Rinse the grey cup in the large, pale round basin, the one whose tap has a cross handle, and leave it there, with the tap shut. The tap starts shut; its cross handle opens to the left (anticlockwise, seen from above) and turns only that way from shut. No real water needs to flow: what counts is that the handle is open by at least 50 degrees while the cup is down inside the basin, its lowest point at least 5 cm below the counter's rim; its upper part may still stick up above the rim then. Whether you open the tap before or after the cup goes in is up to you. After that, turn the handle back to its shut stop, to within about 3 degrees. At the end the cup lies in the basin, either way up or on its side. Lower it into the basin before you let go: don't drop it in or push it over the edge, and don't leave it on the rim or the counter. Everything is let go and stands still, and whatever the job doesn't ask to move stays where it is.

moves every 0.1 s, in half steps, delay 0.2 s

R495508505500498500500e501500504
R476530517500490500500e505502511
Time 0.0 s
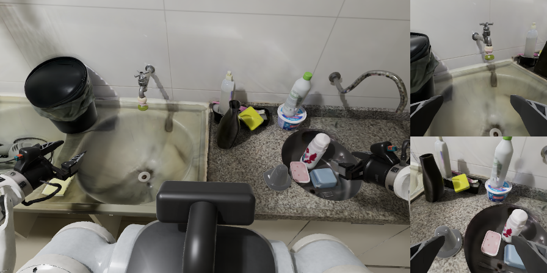C550 R606651357472557578594499534083e607644238 L406653367540528587590504458083e410658240

R455558530498480500500e511502521
R436582534498472500500e514502528
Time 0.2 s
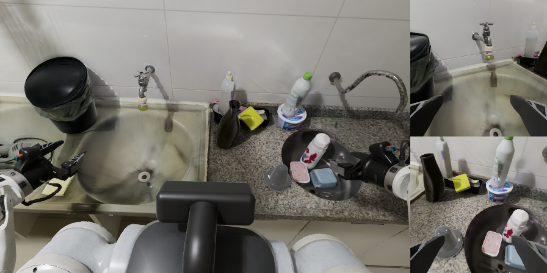C550 R604653359470556577593499537083e608644239 L406653367540528587590504458083e410658240

R421596530496468501500e514502532
R416602519494468501500e512502533
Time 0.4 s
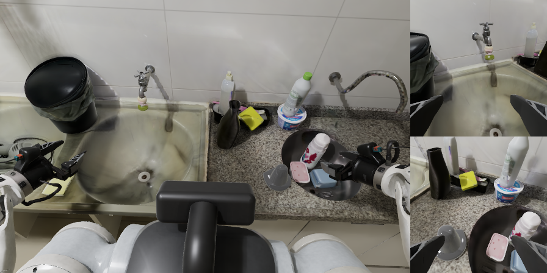C550 R598661363463556574589498546083e609644241 L406653367540528587590504458083e410658240

R420594508496470501500e512500529
R437578498496474501500e509498523
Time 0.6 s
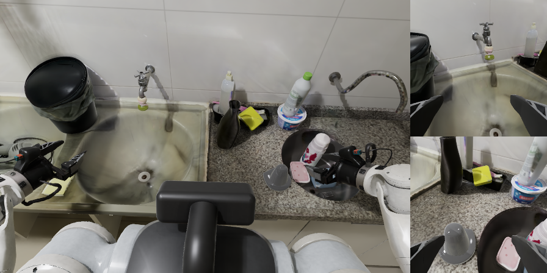C550 R589671365455558568583499556083e610644244 L406653367540528587590504458083e410658240

R463552497496484499500e506498515
R486522498e503500506
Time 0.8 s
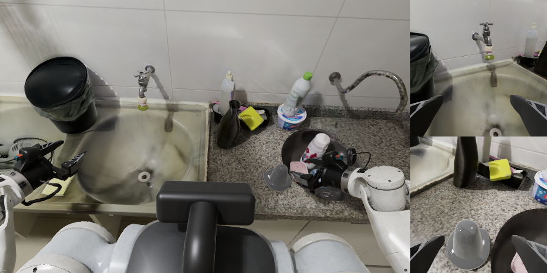C550 R582679365448558563577500564083e611644247 L406653367540528587590504458083e410658240

R498504500
hold
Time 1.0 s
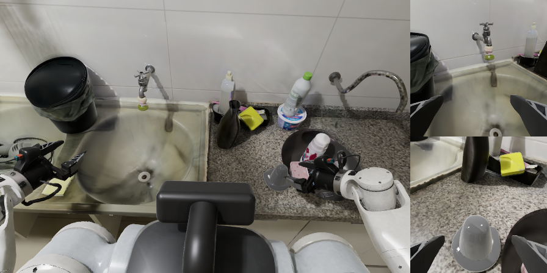C550 R580682365447559560575500566083e612644248 L406653367540528587590504458083e410658240

hold
hold
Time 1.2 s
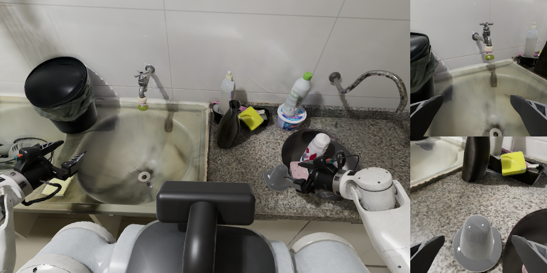C550 R580682365447559561575500566083e612644248 L406653367540528587590504458083e410658240

R497508506
R491518511
R488524514
R488524514
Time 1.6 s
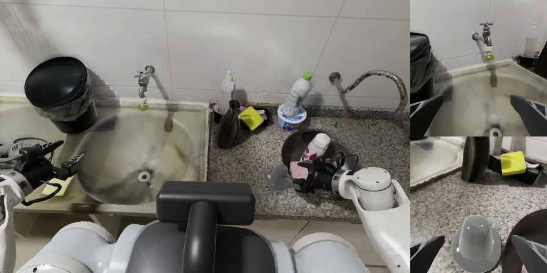C550 R579684366447559561575500566083e612644249 L406653367540528587590504458083e410658240

R488524514
R489520511
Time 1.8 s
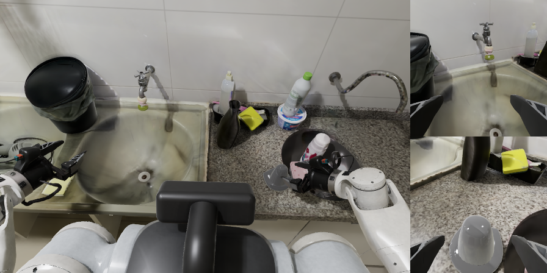C550 R578686367447559561575500566083e612645250 L406653367540528587590504458083e410658240

R489520511
R490522513
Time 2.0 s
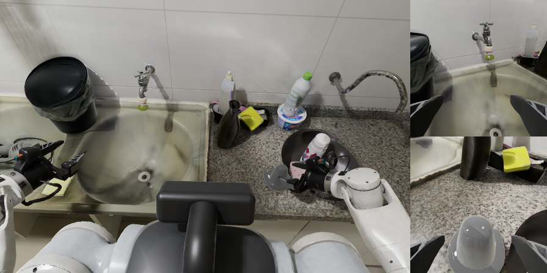C550 R577688368447559561575500566083e612646252 L406653367540528587590504458083e410658240

R488522514
R488522514
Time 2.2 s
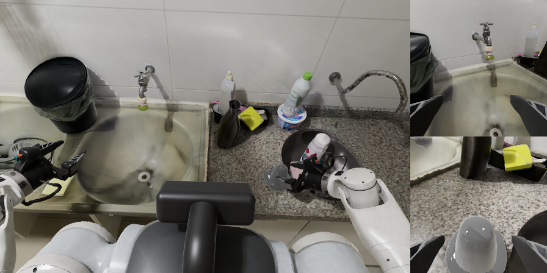C550 R576691370447559561575500566083e612646253 L406653367540528587590504458083e410658240

R491516509
R496508502502502502460
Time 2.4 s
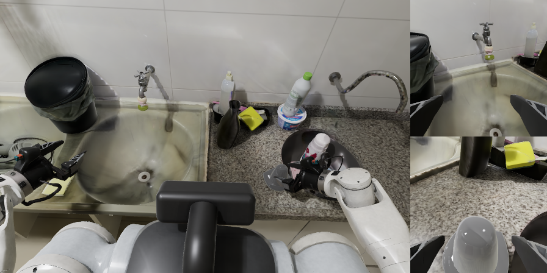C550 R575693371447559561575500566083e611647254 L406653367540528587590504458083e410658240

R500502500502502502460
R500500498500500500460
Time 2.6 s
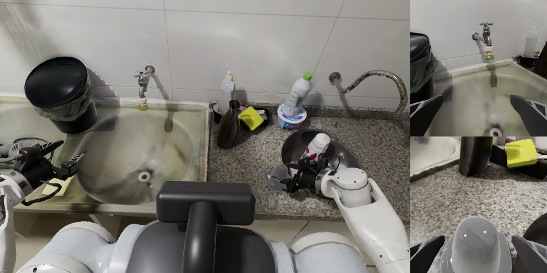C550 R574694372447559561575500566069e611648255 L406653367540528587590504458083e410658240

R500498500500500500460
R500498500500500500460
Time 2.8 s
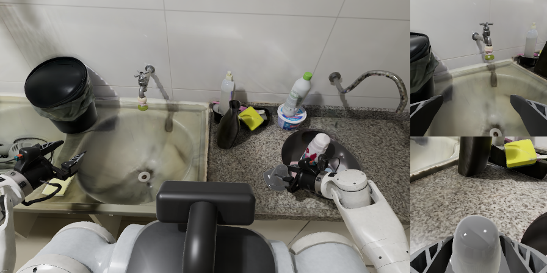C550 R574694372447558561576500566053e611648254 L406653367540528587590504458083e410658240

R498498500500500500460
R490466501
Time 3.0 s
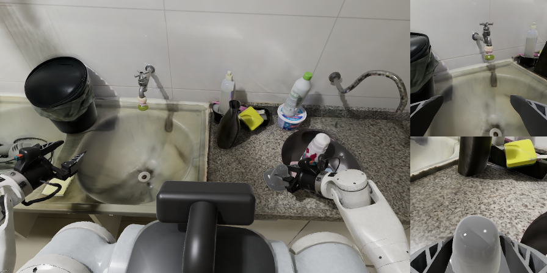C550 R574694372447558561576500566053e611648254 L406653367540528587590504458083e410658240

R480432503502498502490
R447420509504494501490
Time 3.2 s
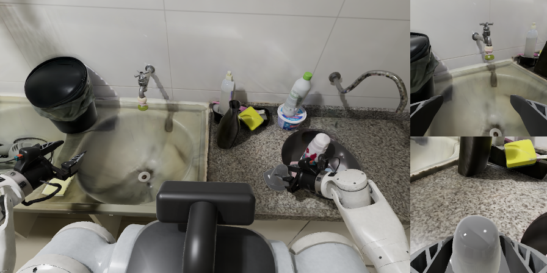C550 R573692371447559561576501565053e611648254 L406653367540528587590504458083e410658240

R417430511502494502490
R399430513504494501490
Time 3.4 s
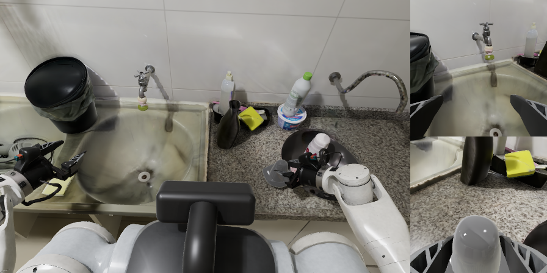C550 R569684372446558561575500566053e612647256 L406653367540528587590504458083e410658240

R395430514504494503490
R393432512504494503490
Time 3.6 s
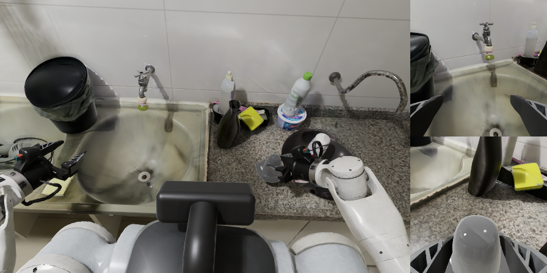C550 R560677374445558560574500567053e611649259 L406653367540528587590504458083e410658240

R393432514504494503490
R393430512506494503490
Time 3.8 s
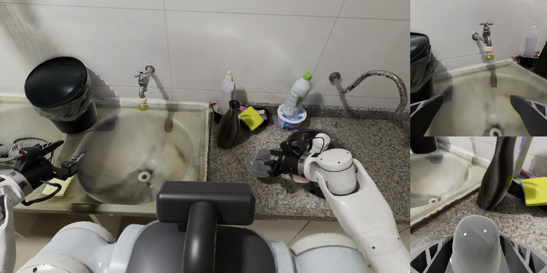C550 R549671375444557560573500568053e610652265 L406653367540528587590504458083e410658240

R393428514506494503490e478516583
R393428512504492503490e502480593
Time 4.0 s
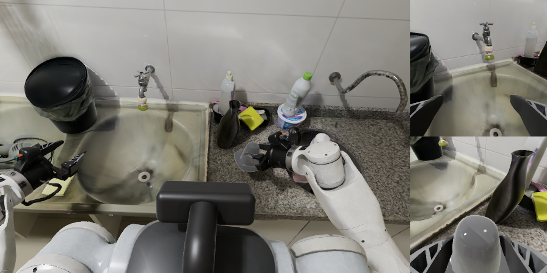C550 R539664376443555560572500569053e607655272 L406653367540528587590504458083e410658240

R397432511504492501490
R399434511504494499490
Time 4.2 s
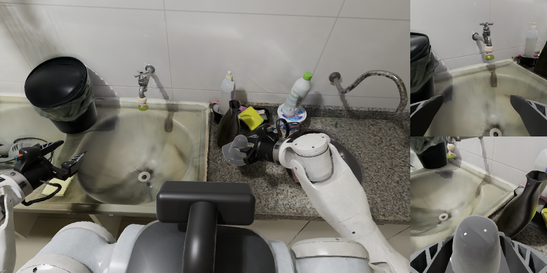C550 R528657377440553560571501570053e606654281 L406653367540528587590504458083e410658240

R397434511504494499490e487450606
R397432511506494499490
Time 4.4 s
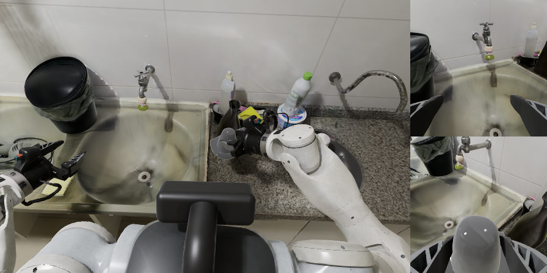C550 R517651379439553559570502571053e606650292 L406653367540528587590504458083e410658240

R399434513506494501490
R405438512504494501490
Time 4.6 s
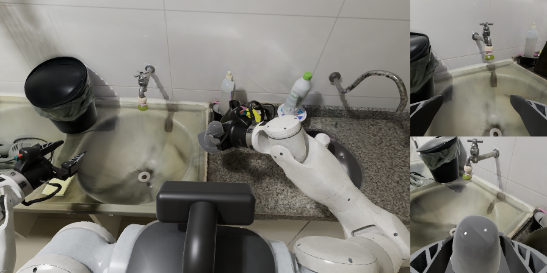C550 R507644380438552559569500572053e603646302 L406653367540528587590504458083e410658240

R415444513e448462581
R453468508e471474544
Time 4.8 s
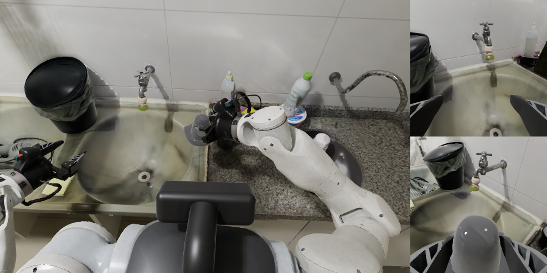C550 R497638381436551558568500574053e597643312 L406653367540528587590504458083e410658240

R486490504
hold
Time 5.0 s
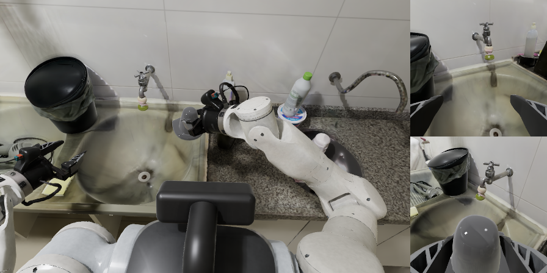C550 R491633381436550558567500574053e594641317 L406653367540528587590504458083e410658240

hold
hold
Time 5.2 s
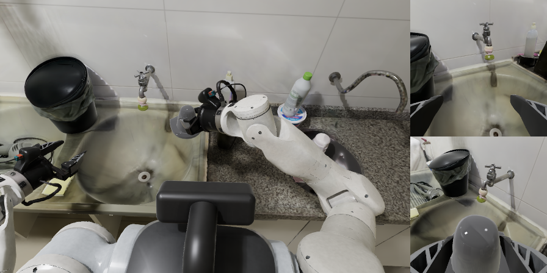C550 R491634382436550558567500574053e593640318 L406653367540528587590504458083e410658240

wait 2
R496504502e500502498
R489518509494500503490e492506503
R476538517489500505490e483510508
R463560527482500504490e472514514
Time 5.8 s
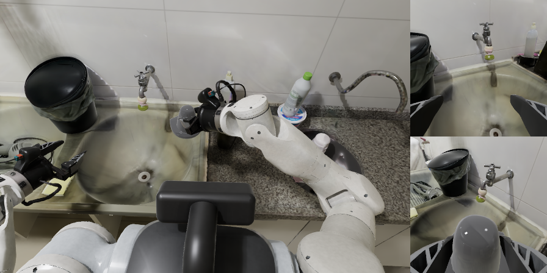C550 R490635383436551558567501574053e592640318 L406653367540528587590504458083e410658240

R451580528478500503490e458516519
R442598532476502501490e450518521
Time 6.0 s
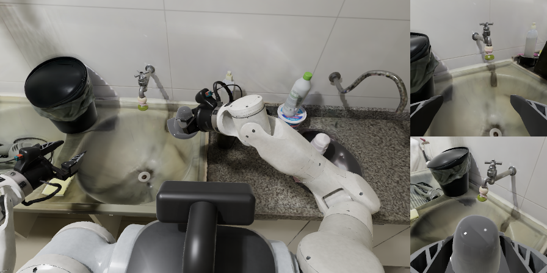C550 R486640385435553555567506574053e589642320 L406653367540528587590504458083e410658240

R433618529474502499490e442518522
R428634521473502497490e436520520
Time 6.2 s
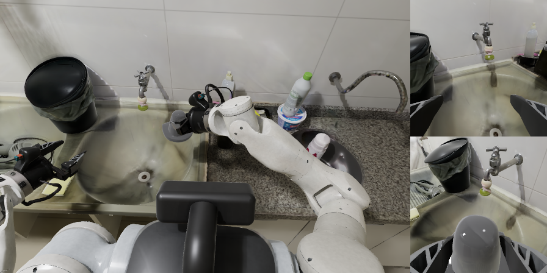C550 R480650389435556551568513573053e584643322 L406653367540528587590504458083e410658240

R427646515475502493490e430520519
R428656505477502491490e425518516
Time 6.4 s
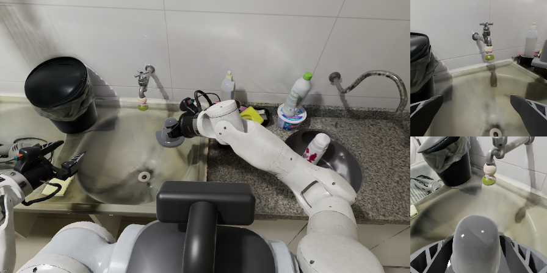C550 R472663392435561546568519571053e578645324 L406653367540528587590504458083e410658240

R431658497480502488490e421516512
R438660490484500484490e418512508
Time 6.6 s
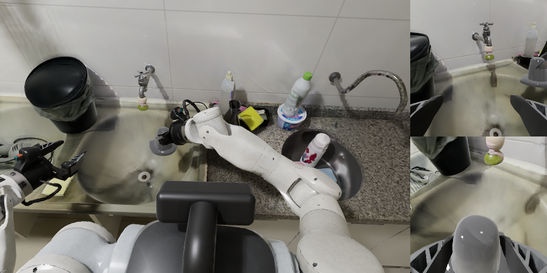C550 R465678393437566541569523568053e570647326 L406653367540528587590504458083e410658240

R448652487490498481490e418510506
R460640487495498480490e421508500
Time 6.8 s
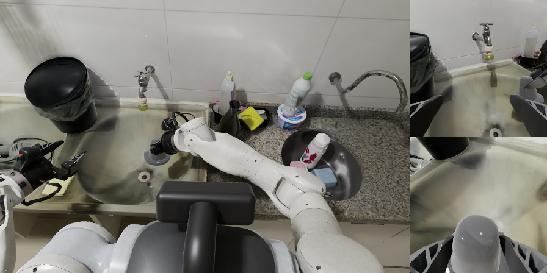C550 R457694392441571537570523567053e562648327 L406653367540528587590504458083e410658240

R470628486497498480490e425504498
R478612489501498480490e429502495
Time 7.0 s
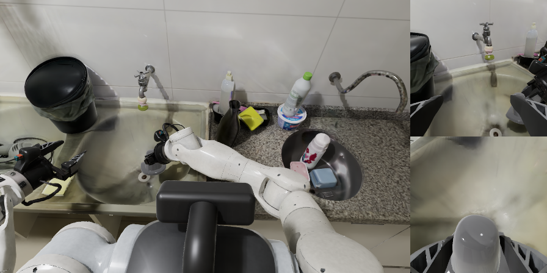C550 R453708391445576536571519568053e553649327 L406653367540528587590504458083e410658240

R485592496506496481490e434500492
R490572499508494483490e442500491
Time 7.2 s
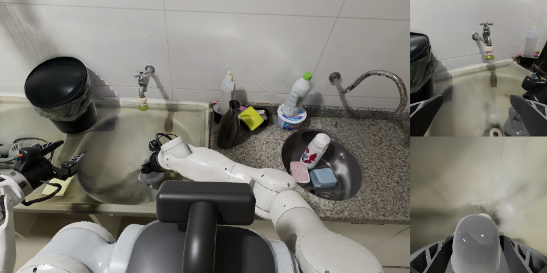C550 R450720390451579536572514568053e546649327 L406653367540528587590504458083e410658240

R496556502508496485490e452498490
R496540502507496489490e463498491
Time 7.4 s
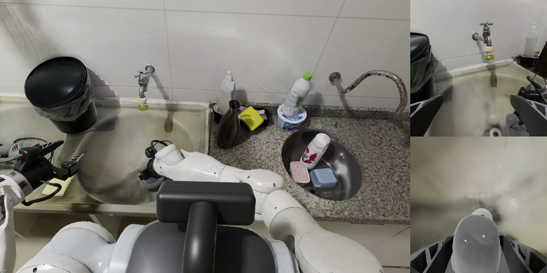C550 R448727390455581537571507570053e539649326 L406653367540528587590504458083e410658240

R498528502505496493490e473498493
R500516502503500496490e485500496
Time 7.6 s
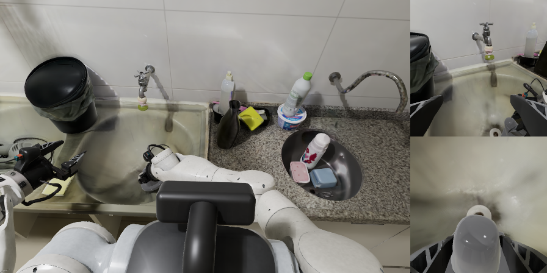C550 R448731390458582539570502571053e535649325 L406653367540528587590504458083e410658240

R502508500e494500499
hold
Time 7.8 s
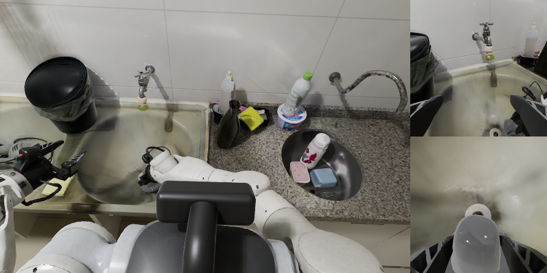C550 R448733391459582540570500572053e533649325 L406653367540528587590504458083e410658240

hold
hold
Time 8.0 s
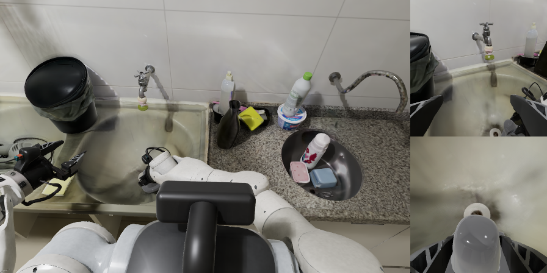C550 R448733390459582540570500572053e533649324 L406653367540528587590504458083e410658240

hold
R500504500
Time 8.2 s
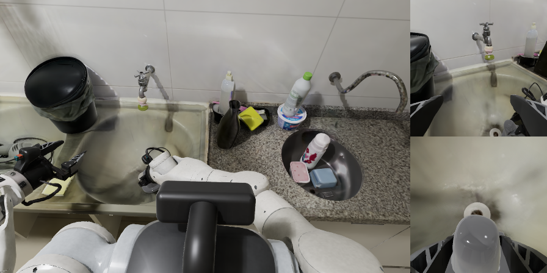C550 R448733390459582540570500572053e533649324 L406653367540528587590504458083e410658240

R500508500
R500510498
R500510498
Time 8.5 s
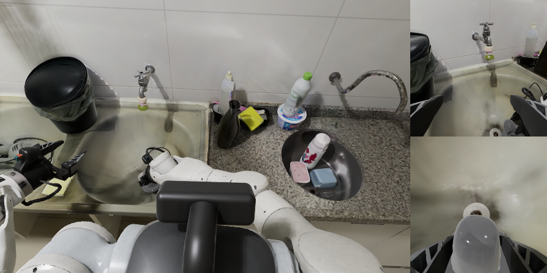C550 R448734391459582540570500571053e533649324 L406653367540528587590504458083e410658240

R500508498
R500508498
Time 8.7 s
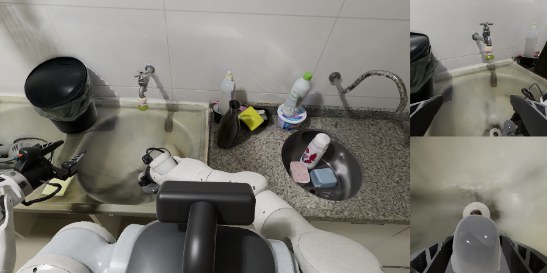C550 R448735391459582540570500571053e532649324 L406653367540528587590504458083e410658240

R498510498
R498512498
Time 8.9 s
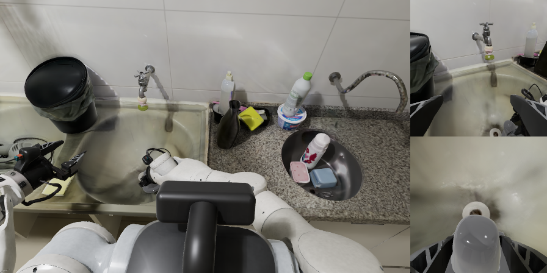C550 R448735391459582540570500571053e531649324 L406653367540528587590504458083e410658240

R501514496
R500500500
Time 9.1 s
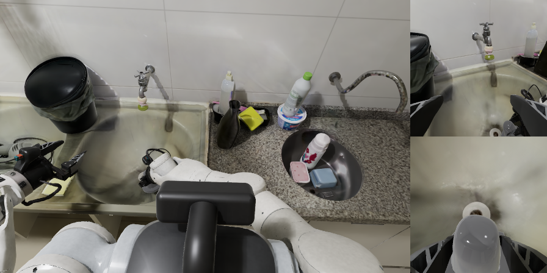C550 R447736391459582541570500571053e530649323 L406653367540528587590504458083e410658240

R500500500500500500490
hold
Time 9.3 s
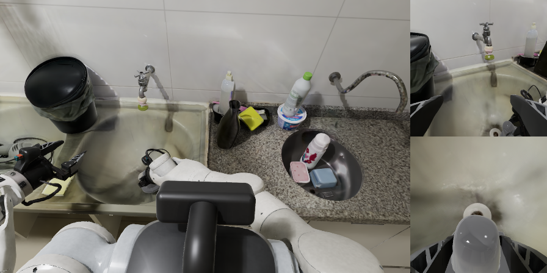C550 R447736391459582541570500572053e530649323 L406653367540528587590504458083e410658240

hold
hold
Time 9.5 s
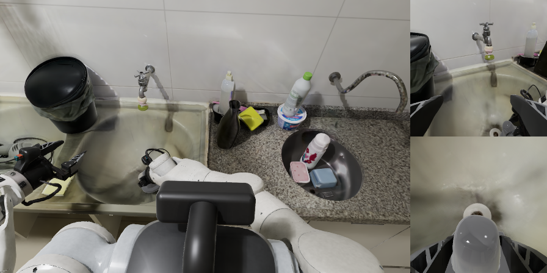C550 R447736391459581541570500571053e530649323 L406653367540528587590504458083e410658240

R502502500500500500526
R502500500500500500526
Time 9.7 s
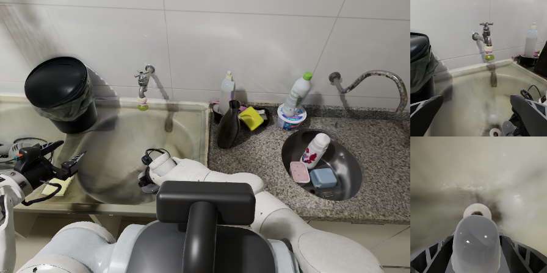C550 R447736391459581541570500571053e530649323 L406653367540528587590504458083e410658240

R500498498500500500521
hold
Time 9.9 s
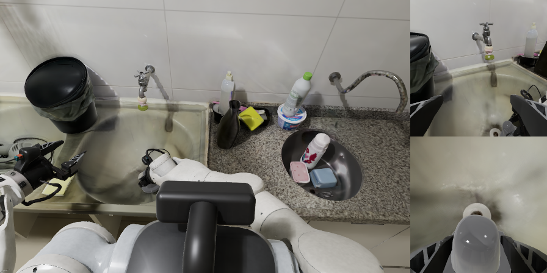C550 R447736391459581541570500571074e530649323 L406653367540528587590504458083e410658240

R507474491
R516448484502500504500
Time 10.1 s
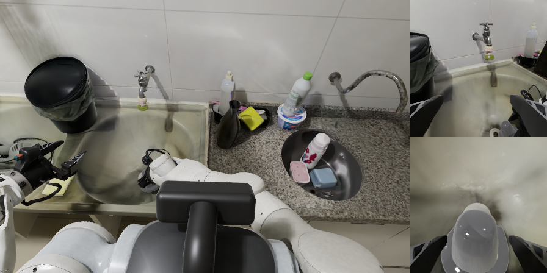C550 R447736391459581541570499571077e532649324 L406653367540528587590504458083e410658240

R521420475505498507500
R524406465505498507500
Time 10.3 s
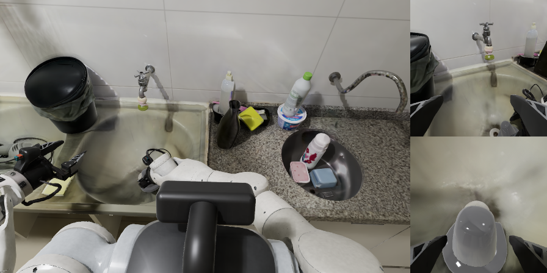C550 R450731390459581542571499571077e538650325 L406653367540528587590504458083e410658240

R534398463505498507500
R542398462505496509500
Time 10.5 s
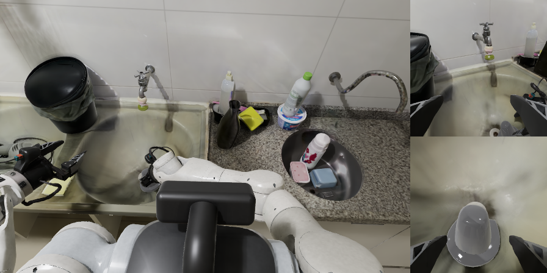C550 R453723386458580543571499571077e548650327 L406653367540528587590504458083e410658240

R554404465507496509500
R560410466507498507500
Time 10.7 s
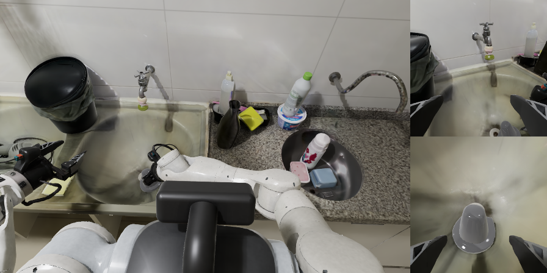C550 R458713383455578544570500571077e558649327 L406653367540528587590504458083e410658240

R568418465507498507500
R574422466507498507500
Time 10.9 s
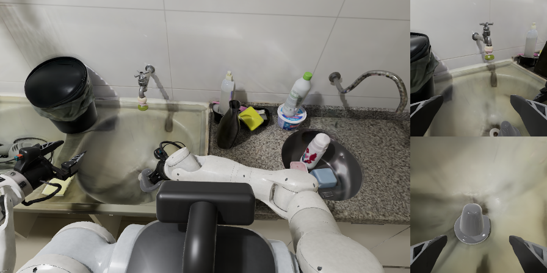C550 R465704379454576546570500571077e568648326 L406653367540528587590504458083e410658240

R581428467507498505500
R581428467507498507500e597456469
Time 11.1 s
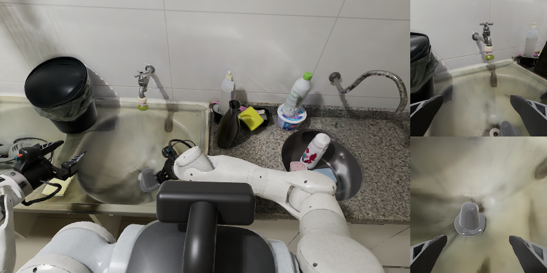C550 R473697376452574547570500572077e578646323 L406653367540528587590504458083e410658240

R582430467507500507500e596450463
R582430467507498505500
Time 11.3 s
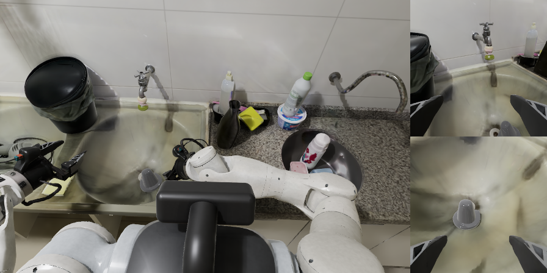C550 R482690373450571548570500572077e589643319 L406653367540528587590504458083e410658240

R577432468507498505500
R575434472507500505500
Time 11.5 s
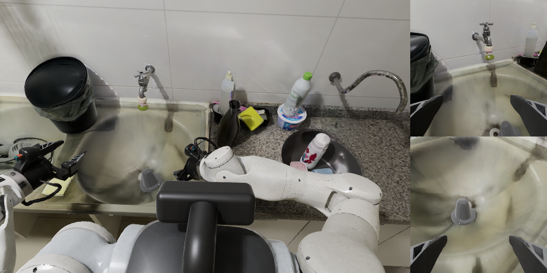C550 R491683369448570549569500572077e598638315 L406653367540528587590504458083e410658240

R542462482
R511486495
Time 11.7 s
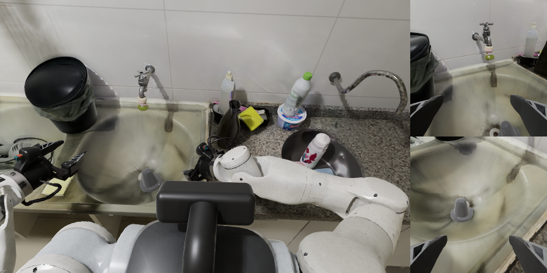C550 R499677366447568551569500572077e605634309 L406653367540528587590504458083e410658240

R498496498
R500498500
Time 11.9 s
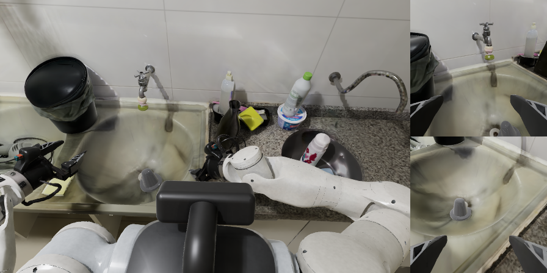C550 R500676366447567551569500572077e608632307 L406653367540528587590504458083e410658240

hold
L501500506e501504504
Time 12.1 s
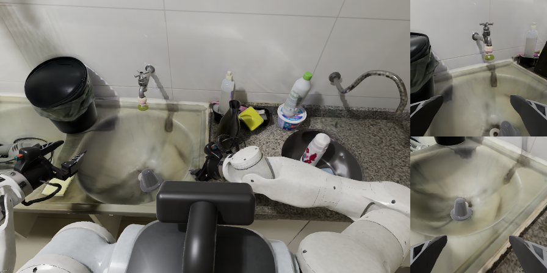C550 R500676366446567551569500572077e608632307 L406653367540528587590504458083e410658240

L503500522503496496500e502512516
L506500546505490489500e504522530
L512498565506488485500e506530548
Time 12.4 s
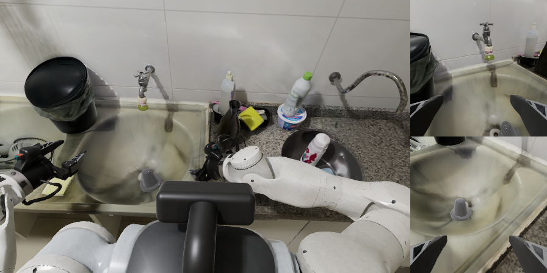C550 R500675366446567551569500572077e608632307 L407653369539527588591504459083e410659242

L523494582506488483500e508536563
L533494597506488481500e510538577
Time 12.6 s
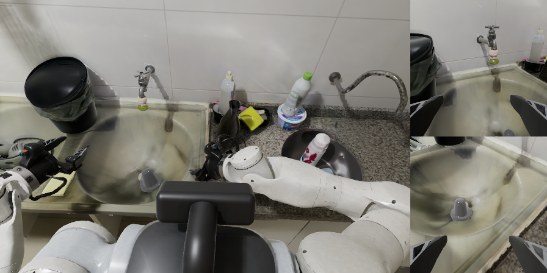C550 R500675366446567551569500572077e608632307 L408653375536523590593500463083e411662247

L544488605506488481500e511536589
L554482610502488484500e513530599
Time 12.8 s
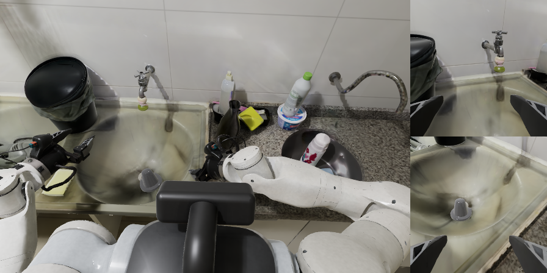C550 R500675366446567551569500572077e608632307 L411652385533519593595494468083e412666254

L569474610501490490500e514520605
L578464605501492494500e514510609
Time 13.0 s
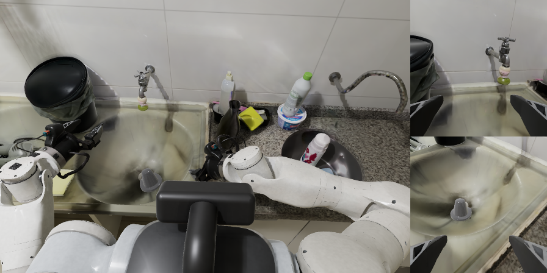C550 R500675366446567551569500572077e608632307 L416651397529516594596488473083e413669265

L583458598500494498500e514500609
L582452586499494504500e514490605
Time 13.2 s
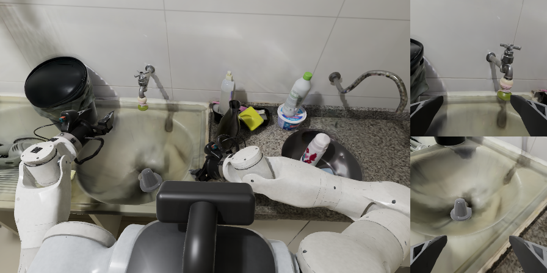C550 R500675366446567551569500572077e608632307 L424647408526516595596486476083e414670276

L578448575501494510500e512482597
L572446561502494512500e511478587
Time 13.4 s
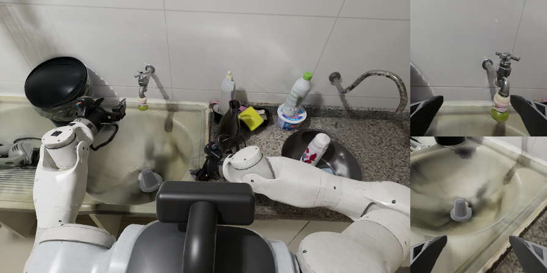C550 R500675366446567551569500572077e608632307 L432643418523517596597488479083e416669287

L560450547502494514500e512476575
L549454534502496514500e510476559
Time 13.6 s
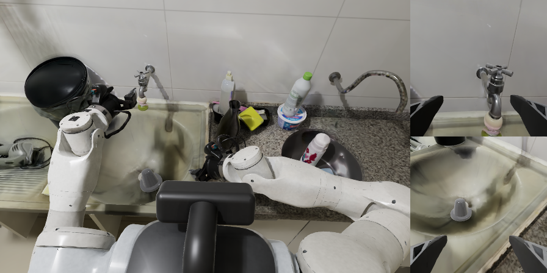C550 R500675366446567551569500572077e608632307 L439637424519517597598492482083e417667296

L533466524501496510500e506480544
L518480514501496506500e503488524
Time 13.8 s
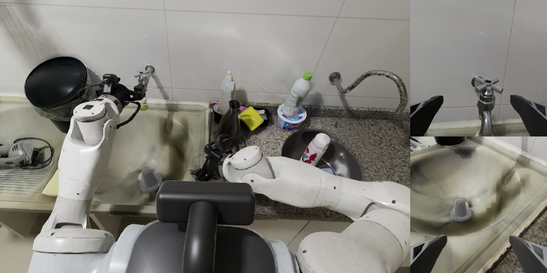C550 R500675366446567551569500572077e608632307 L445632428517518597599498483083e418665302

L509494505e501496510
hold
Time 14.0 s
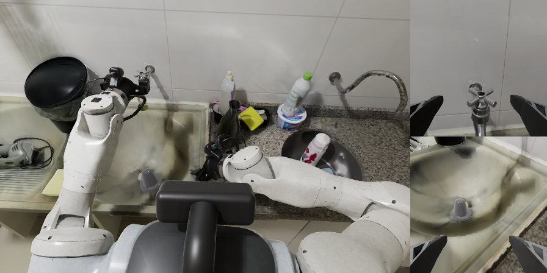C550 R500675366446567551569500572077e608632307 L447630429515517597599500485083e418663305

hold
hold
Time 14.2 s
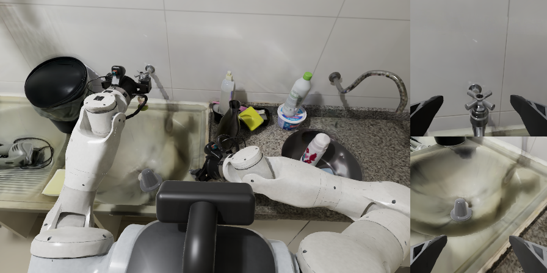C550 R500675366446567551569500572077e608632307 L447630430515518597599500485083e418663306

hold
L506514528500500498495
L511526553500498498495
L509530553500498500493
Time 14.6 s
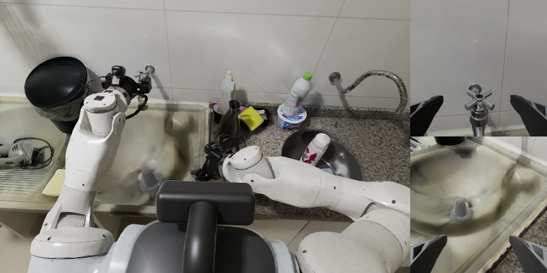C550 R500675366446567551569500572077e608632307 L447630432515517597599500485081e419663307

L508524545500498500493
L505522538500498500493
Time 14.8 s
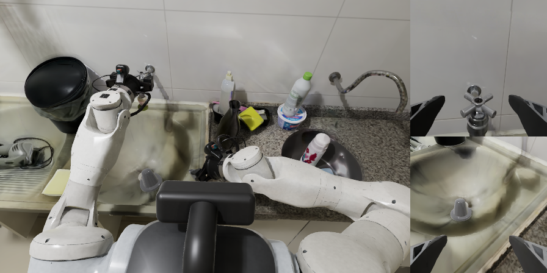C550 R500675366446567551569500572077e608632307 L449633437514517598599500486077e421662310

L506518531500500500495e500486516
L503514526e498488514
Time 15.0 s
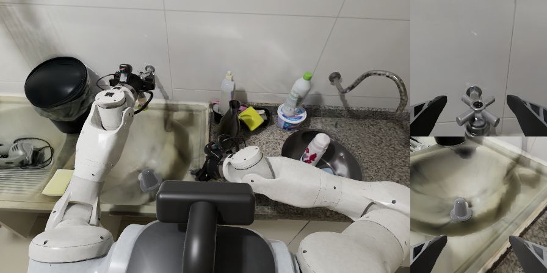C550 R500675366446567551569500572077e608632307 L449635441513517598599500487072e422661312

L500506514
L501502506500500500495
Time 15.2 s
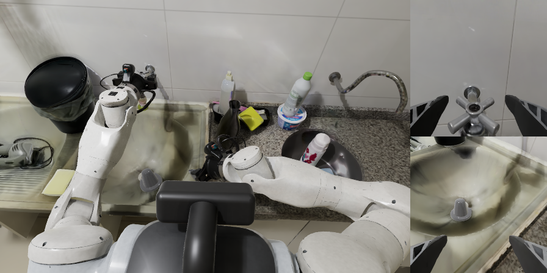C550 R500675366446567551569500572077e608632307 L450637444513517598599500487069e422660313

L500500502500500500495
L500500500500500500493
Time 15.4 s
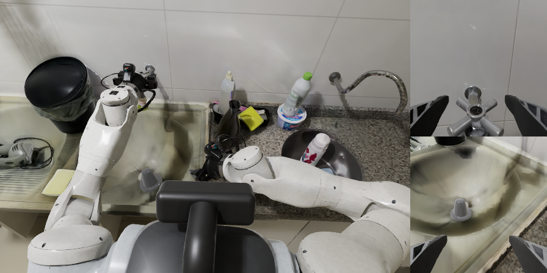C550 R500675366446567551569500572077e608632307 L450637445513517598599500487067e422659314

L500500500500500500493
L500500500500500500493
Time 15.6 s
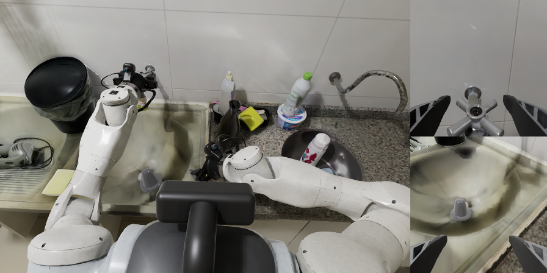C550 R500675366446567551569500572077e608632307 L450637445513517598599500487063e422659314

L500500500500500500493
L500500500500500500493
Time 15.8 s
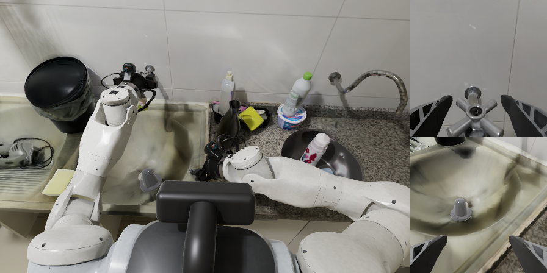C550 R500675366446567551569500572077e608632307 L450637445513517598599500487058e422659314

L500500500500500500493
L500500500500500500493
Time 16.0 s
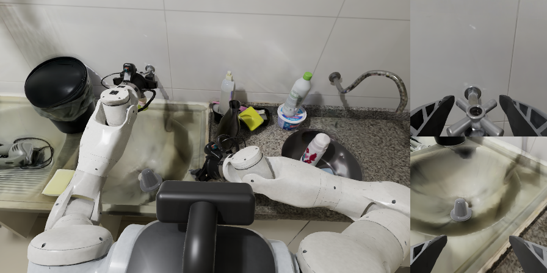C550 R500675366446567551569500572077e608632307 L450637445513517598599500487053e422659314

L500500500500500500493
L500500500500500500493
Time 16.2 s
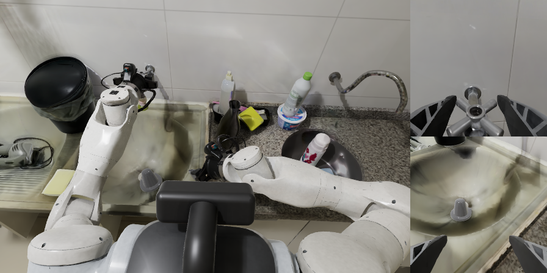C550 R500675366446567551569500572077e608632307 L450637445513517598599500487048e422659314

L500500500500500500493
L502500500500500500495
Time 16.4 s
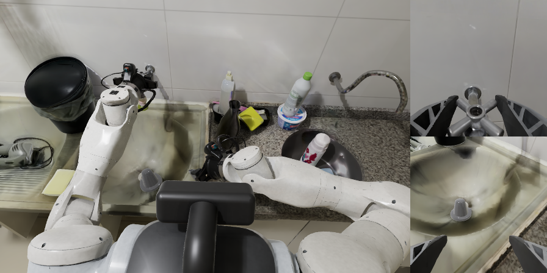C550 R500675366446567551569500572077e608632307 L450637445513517598599500487045e422659314

L502500500500500500495
L498500500500490500506
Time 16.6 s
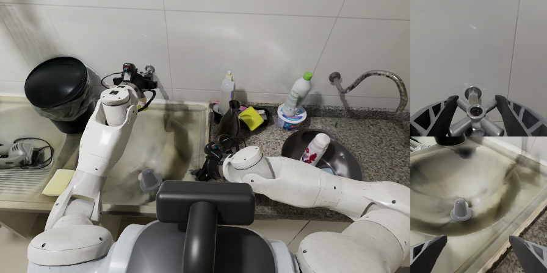C550 R500675366446567551569500572077e608632307 L450637445513517598599500487045e422659314

L496500501500478500500
L494500499500472500500
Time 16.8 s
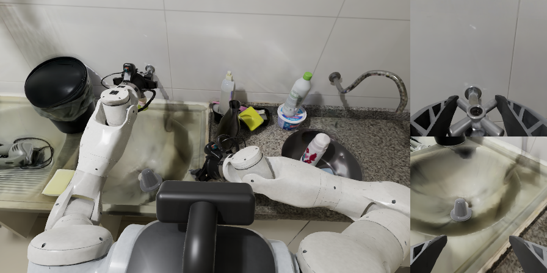C550 R500675366446567551569500572077e608632307 L450637445510517598599500490045e424660314

L494500499500470500500
L494500499500468500500
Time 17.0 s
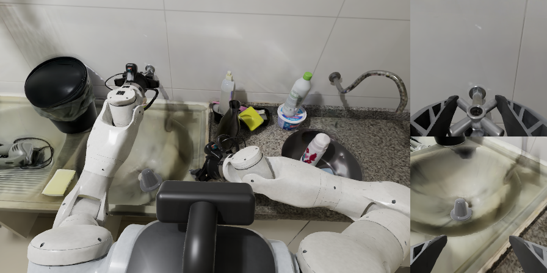C550 R500675366446567551569500572077e608632307 L449637445500517599600500500045e428662315

L492500499500466500500
L492500499500466500500
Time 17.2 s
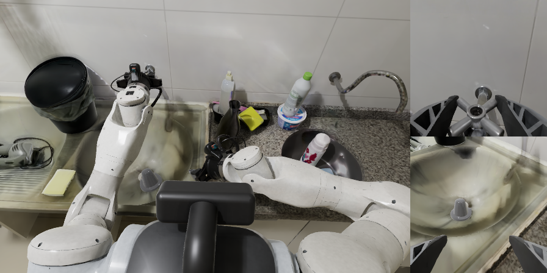C550 R500675366446567551569500572077e608632307 L448637445488517598599500512045e434663317

L492500499500468500500
L492500497500468500500e545488522
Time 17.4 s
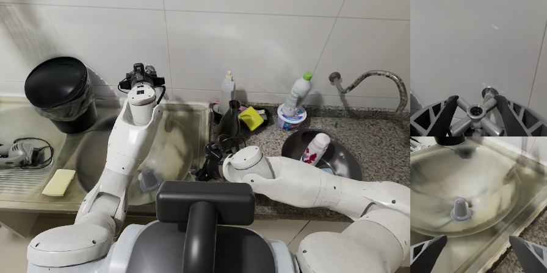C550 R500675366446567551569500572077e608632307 L448637445476517595597499525045e441663319

L492500497500466500500
L492500497498466500500
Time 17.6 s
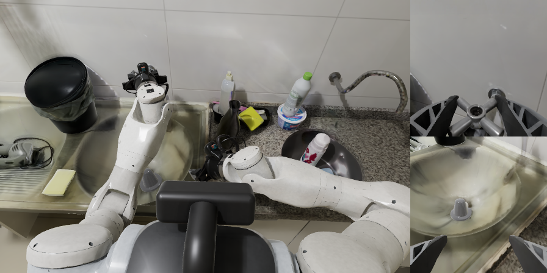C550 R500675366446567551569500572077e608632307 L447637444465517592593499536045e446662321

L492500497498466500500
L491500495500466500500
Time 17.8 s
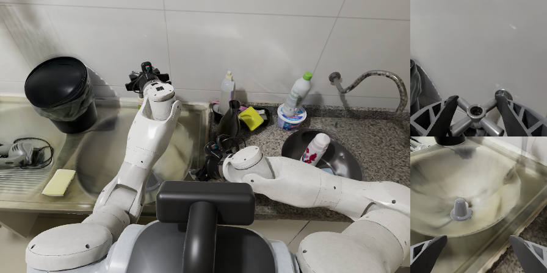C550 R500675366446567551569500572077e608632307 L446637444453518587588499547045e451660323

L491500495500468500500
L491500495500466500500
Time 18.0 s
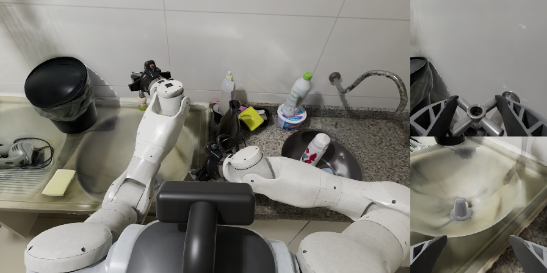C550 R500675366446567551569500572077e608632307 L446637444443518580582499558045e457657326

L491500495498466502500
L491500495498470502500
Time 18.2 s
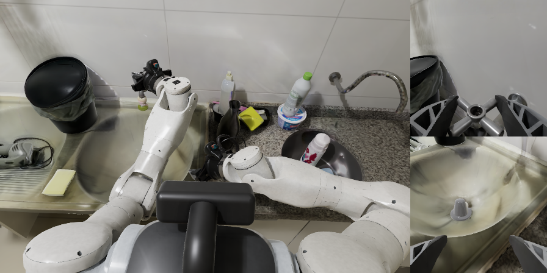C550 R500675366446567551569500572077e608632307 L445637443434518573574499567045e462652329

L491500495498472500500
L494500497500484500500
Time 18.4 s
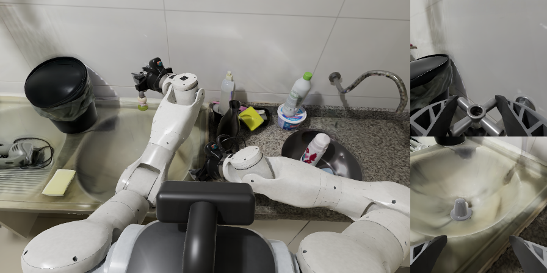C550 R500675366446567551569500572077e608632307 L445637443426518565566499575045e466647332

L494500499
L496500499
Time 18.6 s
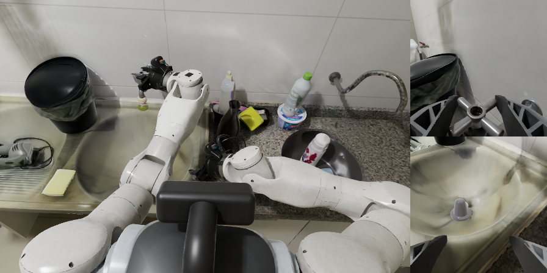C550 R500675366446567551569500572077e608632307 L444637442422518560561499579045e468644333

L496500499
L496500499
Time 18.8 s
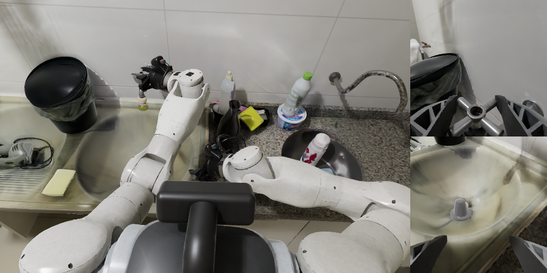C550 R500675366446567551569500572077e608632307 L444637442422518561561499579045e468644333

L496500499
L496500499
L496500499
L498500500500508500500
L498500502500518500500
L501500504500526500500
L502500504500530500500
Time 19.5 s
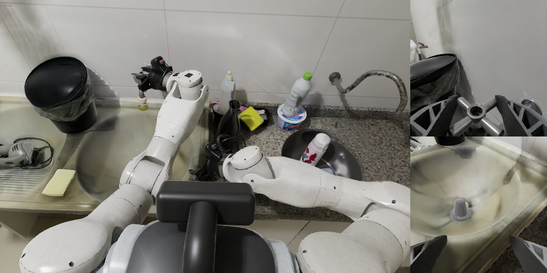C550 R500675366446567551569500572077e608632307 L445637443426518565566499575045e466647332

L502500504500532500500
L504500501500532498500
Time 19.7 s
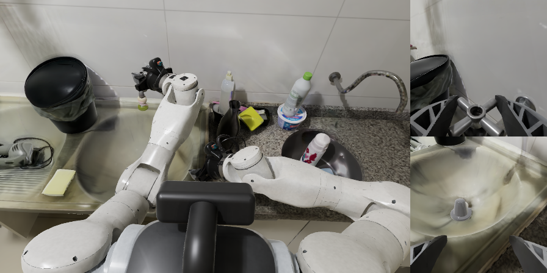C550 R500675366446567551569500572077e608632307 L445637443434518573574500567045e462652329

L504500501500530498500e464534472
L504500501502530500500
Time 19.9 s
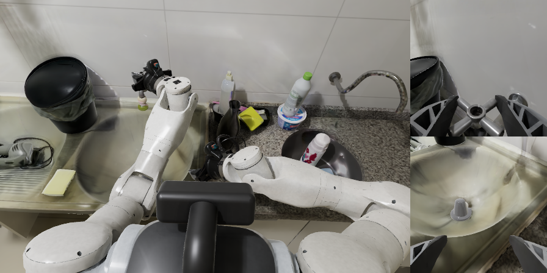C550 R500675366446567551569500572077e608632307 L446637444443518581582500557045e457657326

L504500501500530500500
L506500501500530498500
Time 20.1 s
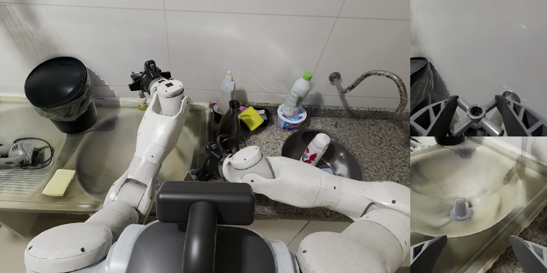C550 R500675366446567551569500572077e608632307 L446637444453517586588500548045e453660323

L506500499500530498500
L506500499500532500500
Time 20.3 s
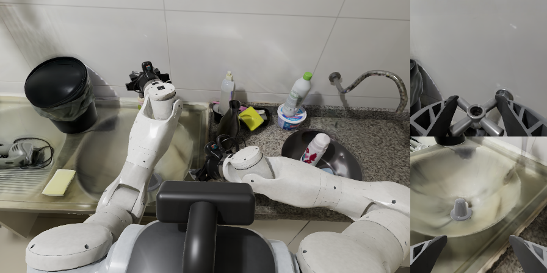C550 R500675366446567551569500572077e608632307 L447637444463518591593500538045e448662321

L506500499500530500500
L508500499500530500500
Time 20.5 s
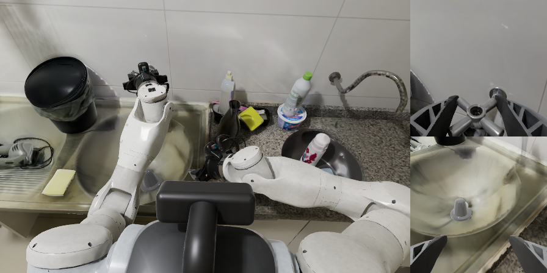C550 R500675366446567551569500572077e608632307 L447637445474518595596500526045e442663319

L508500497500530500500
L508500497500530500500
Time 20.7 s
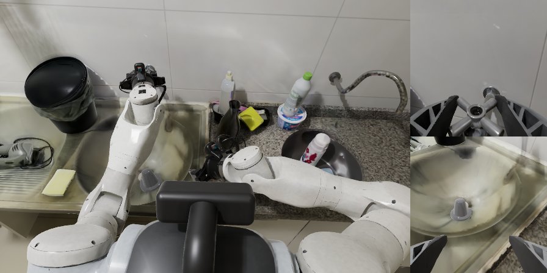C550 R500675366446567551569500572077e608632307 L448637445485518597599500515045e436663317

L508500497500530500500
L508500497500532500500
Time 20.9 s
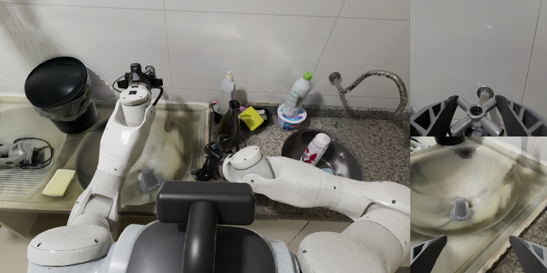C550 R500675366446567551569500572077e608632307 L449637445496518598600500504045e430662316

L508500497498528500500
L506500497498524500500
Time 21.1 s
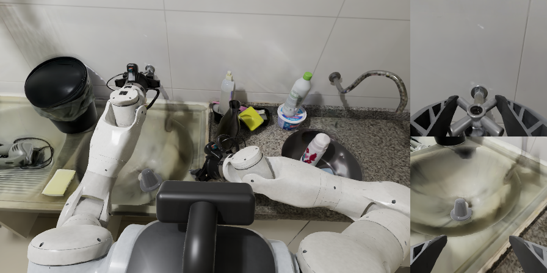C550 R500675366446567551569500572077e608632307 L449637444508518598600500492045e425661314

L504500498500514498500
hold
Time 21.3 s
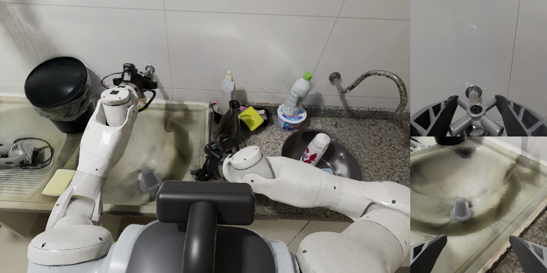C550 R500675366446567551569500572077e608632307 L450637444516518597599500483046e421659314

L502500500500500500506
hold
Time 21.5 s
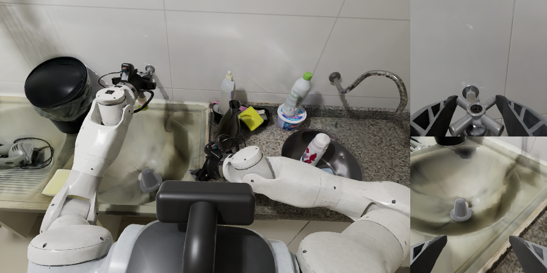C550 R500675366446567551569500572077e608632307 L450637444518518597598500482047e420659313

hold
L502500500500500500529
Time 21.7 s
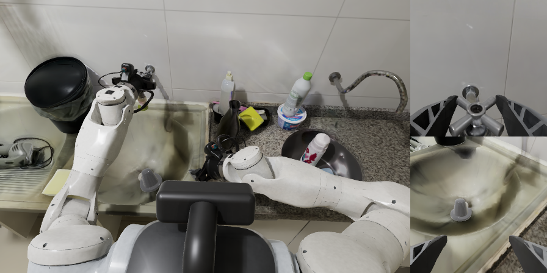C550 R500675366446567551569500572077e608632307 L450637444518518597598500482047e420659313

L502498500500500500529
L504498499500500498518
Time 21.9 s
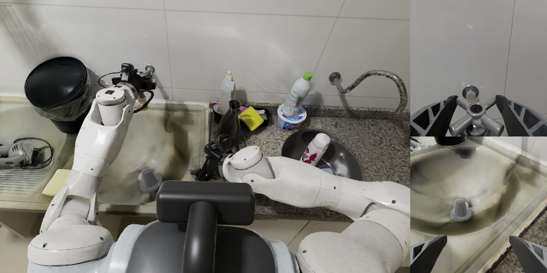C550 R500675366446567551569500572077e608632307 L450637444518518597598500482057e420659313

L504496499
L500484482
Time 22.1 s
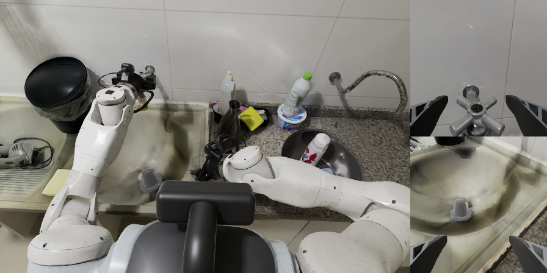C550 R500675366446567551569500572077e608632307 L450637444517518597598500482074e420659313

L493474465
L489464447
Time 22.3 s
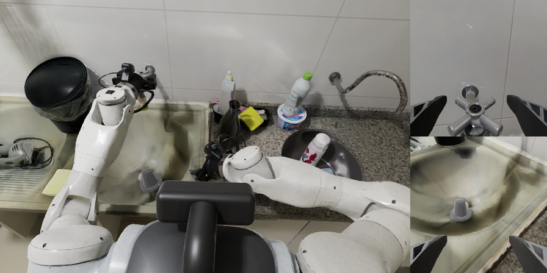C550 R500675366446567551569500572077e608632307 L450636443518518597598499482074e420659313

L490458437
L492456439e468498472
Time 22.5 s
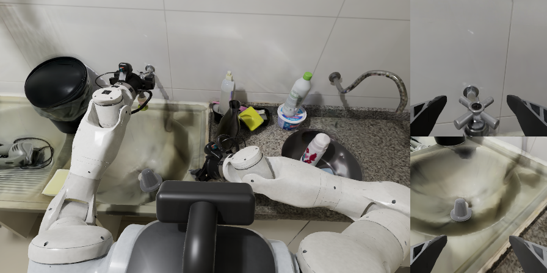C550 R500675366446567551569500572077e608632307 L449633438517519597598499482074e418660310

L493462444e464492474
L496480468
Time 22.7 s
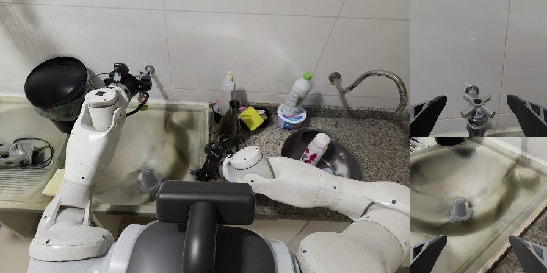C550 R500675366446567551569500572077e608632307 L448629431518518597598498482074e415660307

L501494492
hold
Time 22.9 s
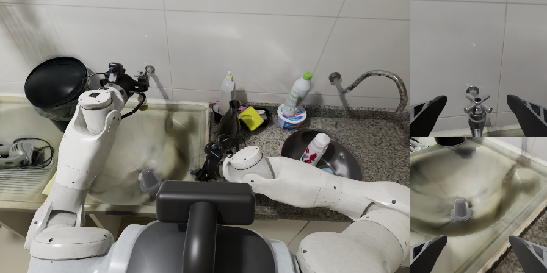C550 R500675366446567551569500572077e608632307 L447626427518518597598499482074e413660306

hold
hold
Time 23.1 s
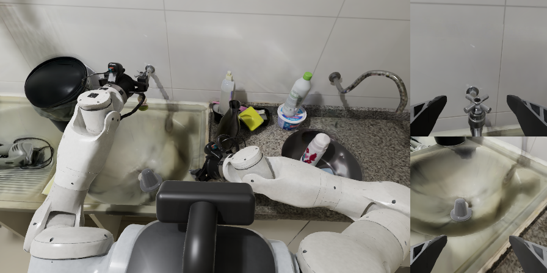C550 R500675366446567551569500572077e608632307 L447626427518518597598499482074e413659306

hold
hold
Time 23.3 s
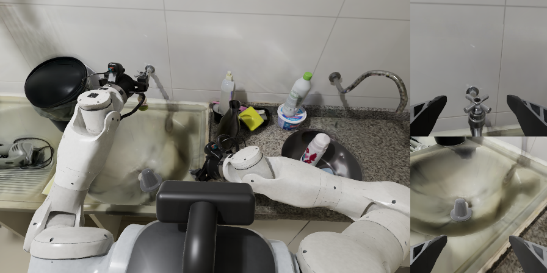C550 R500675366446567551569500572077e608632307 L447626427518518597598499482074e413659306

hold
hold
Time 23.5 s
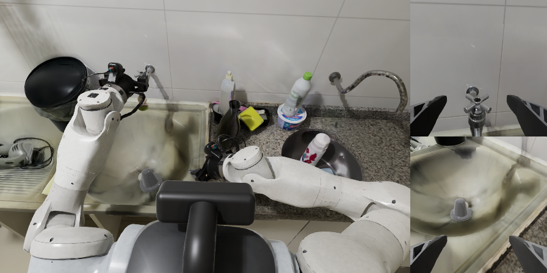C550 R500675366446567551569500572077e608632307 L447626427518518597598499482074e413659306

hold
hold
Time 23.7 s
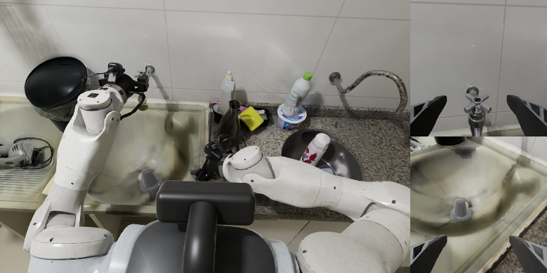C550 R500675366446567551569500572077e608632307 L447626427518518597598499482074e413659306

hold
hold
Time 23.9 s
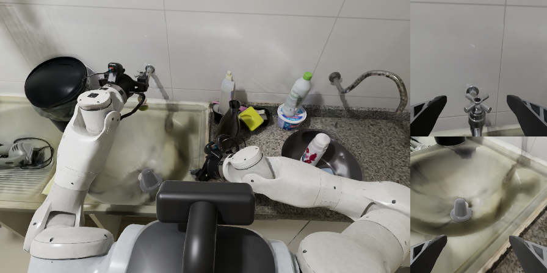C550 R500675366446567551569500572077e608632307 L447626427518518597598499482074e413659306

hold
hold
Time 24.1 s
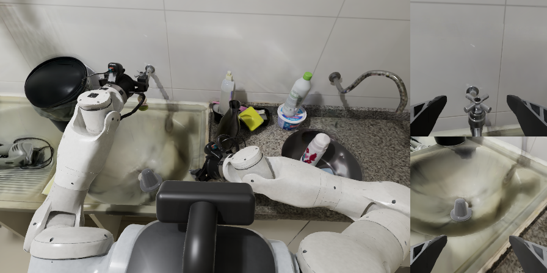C550 R500675366446567551569500572077e608632307 L447626427518518597598499482074e413659306

done
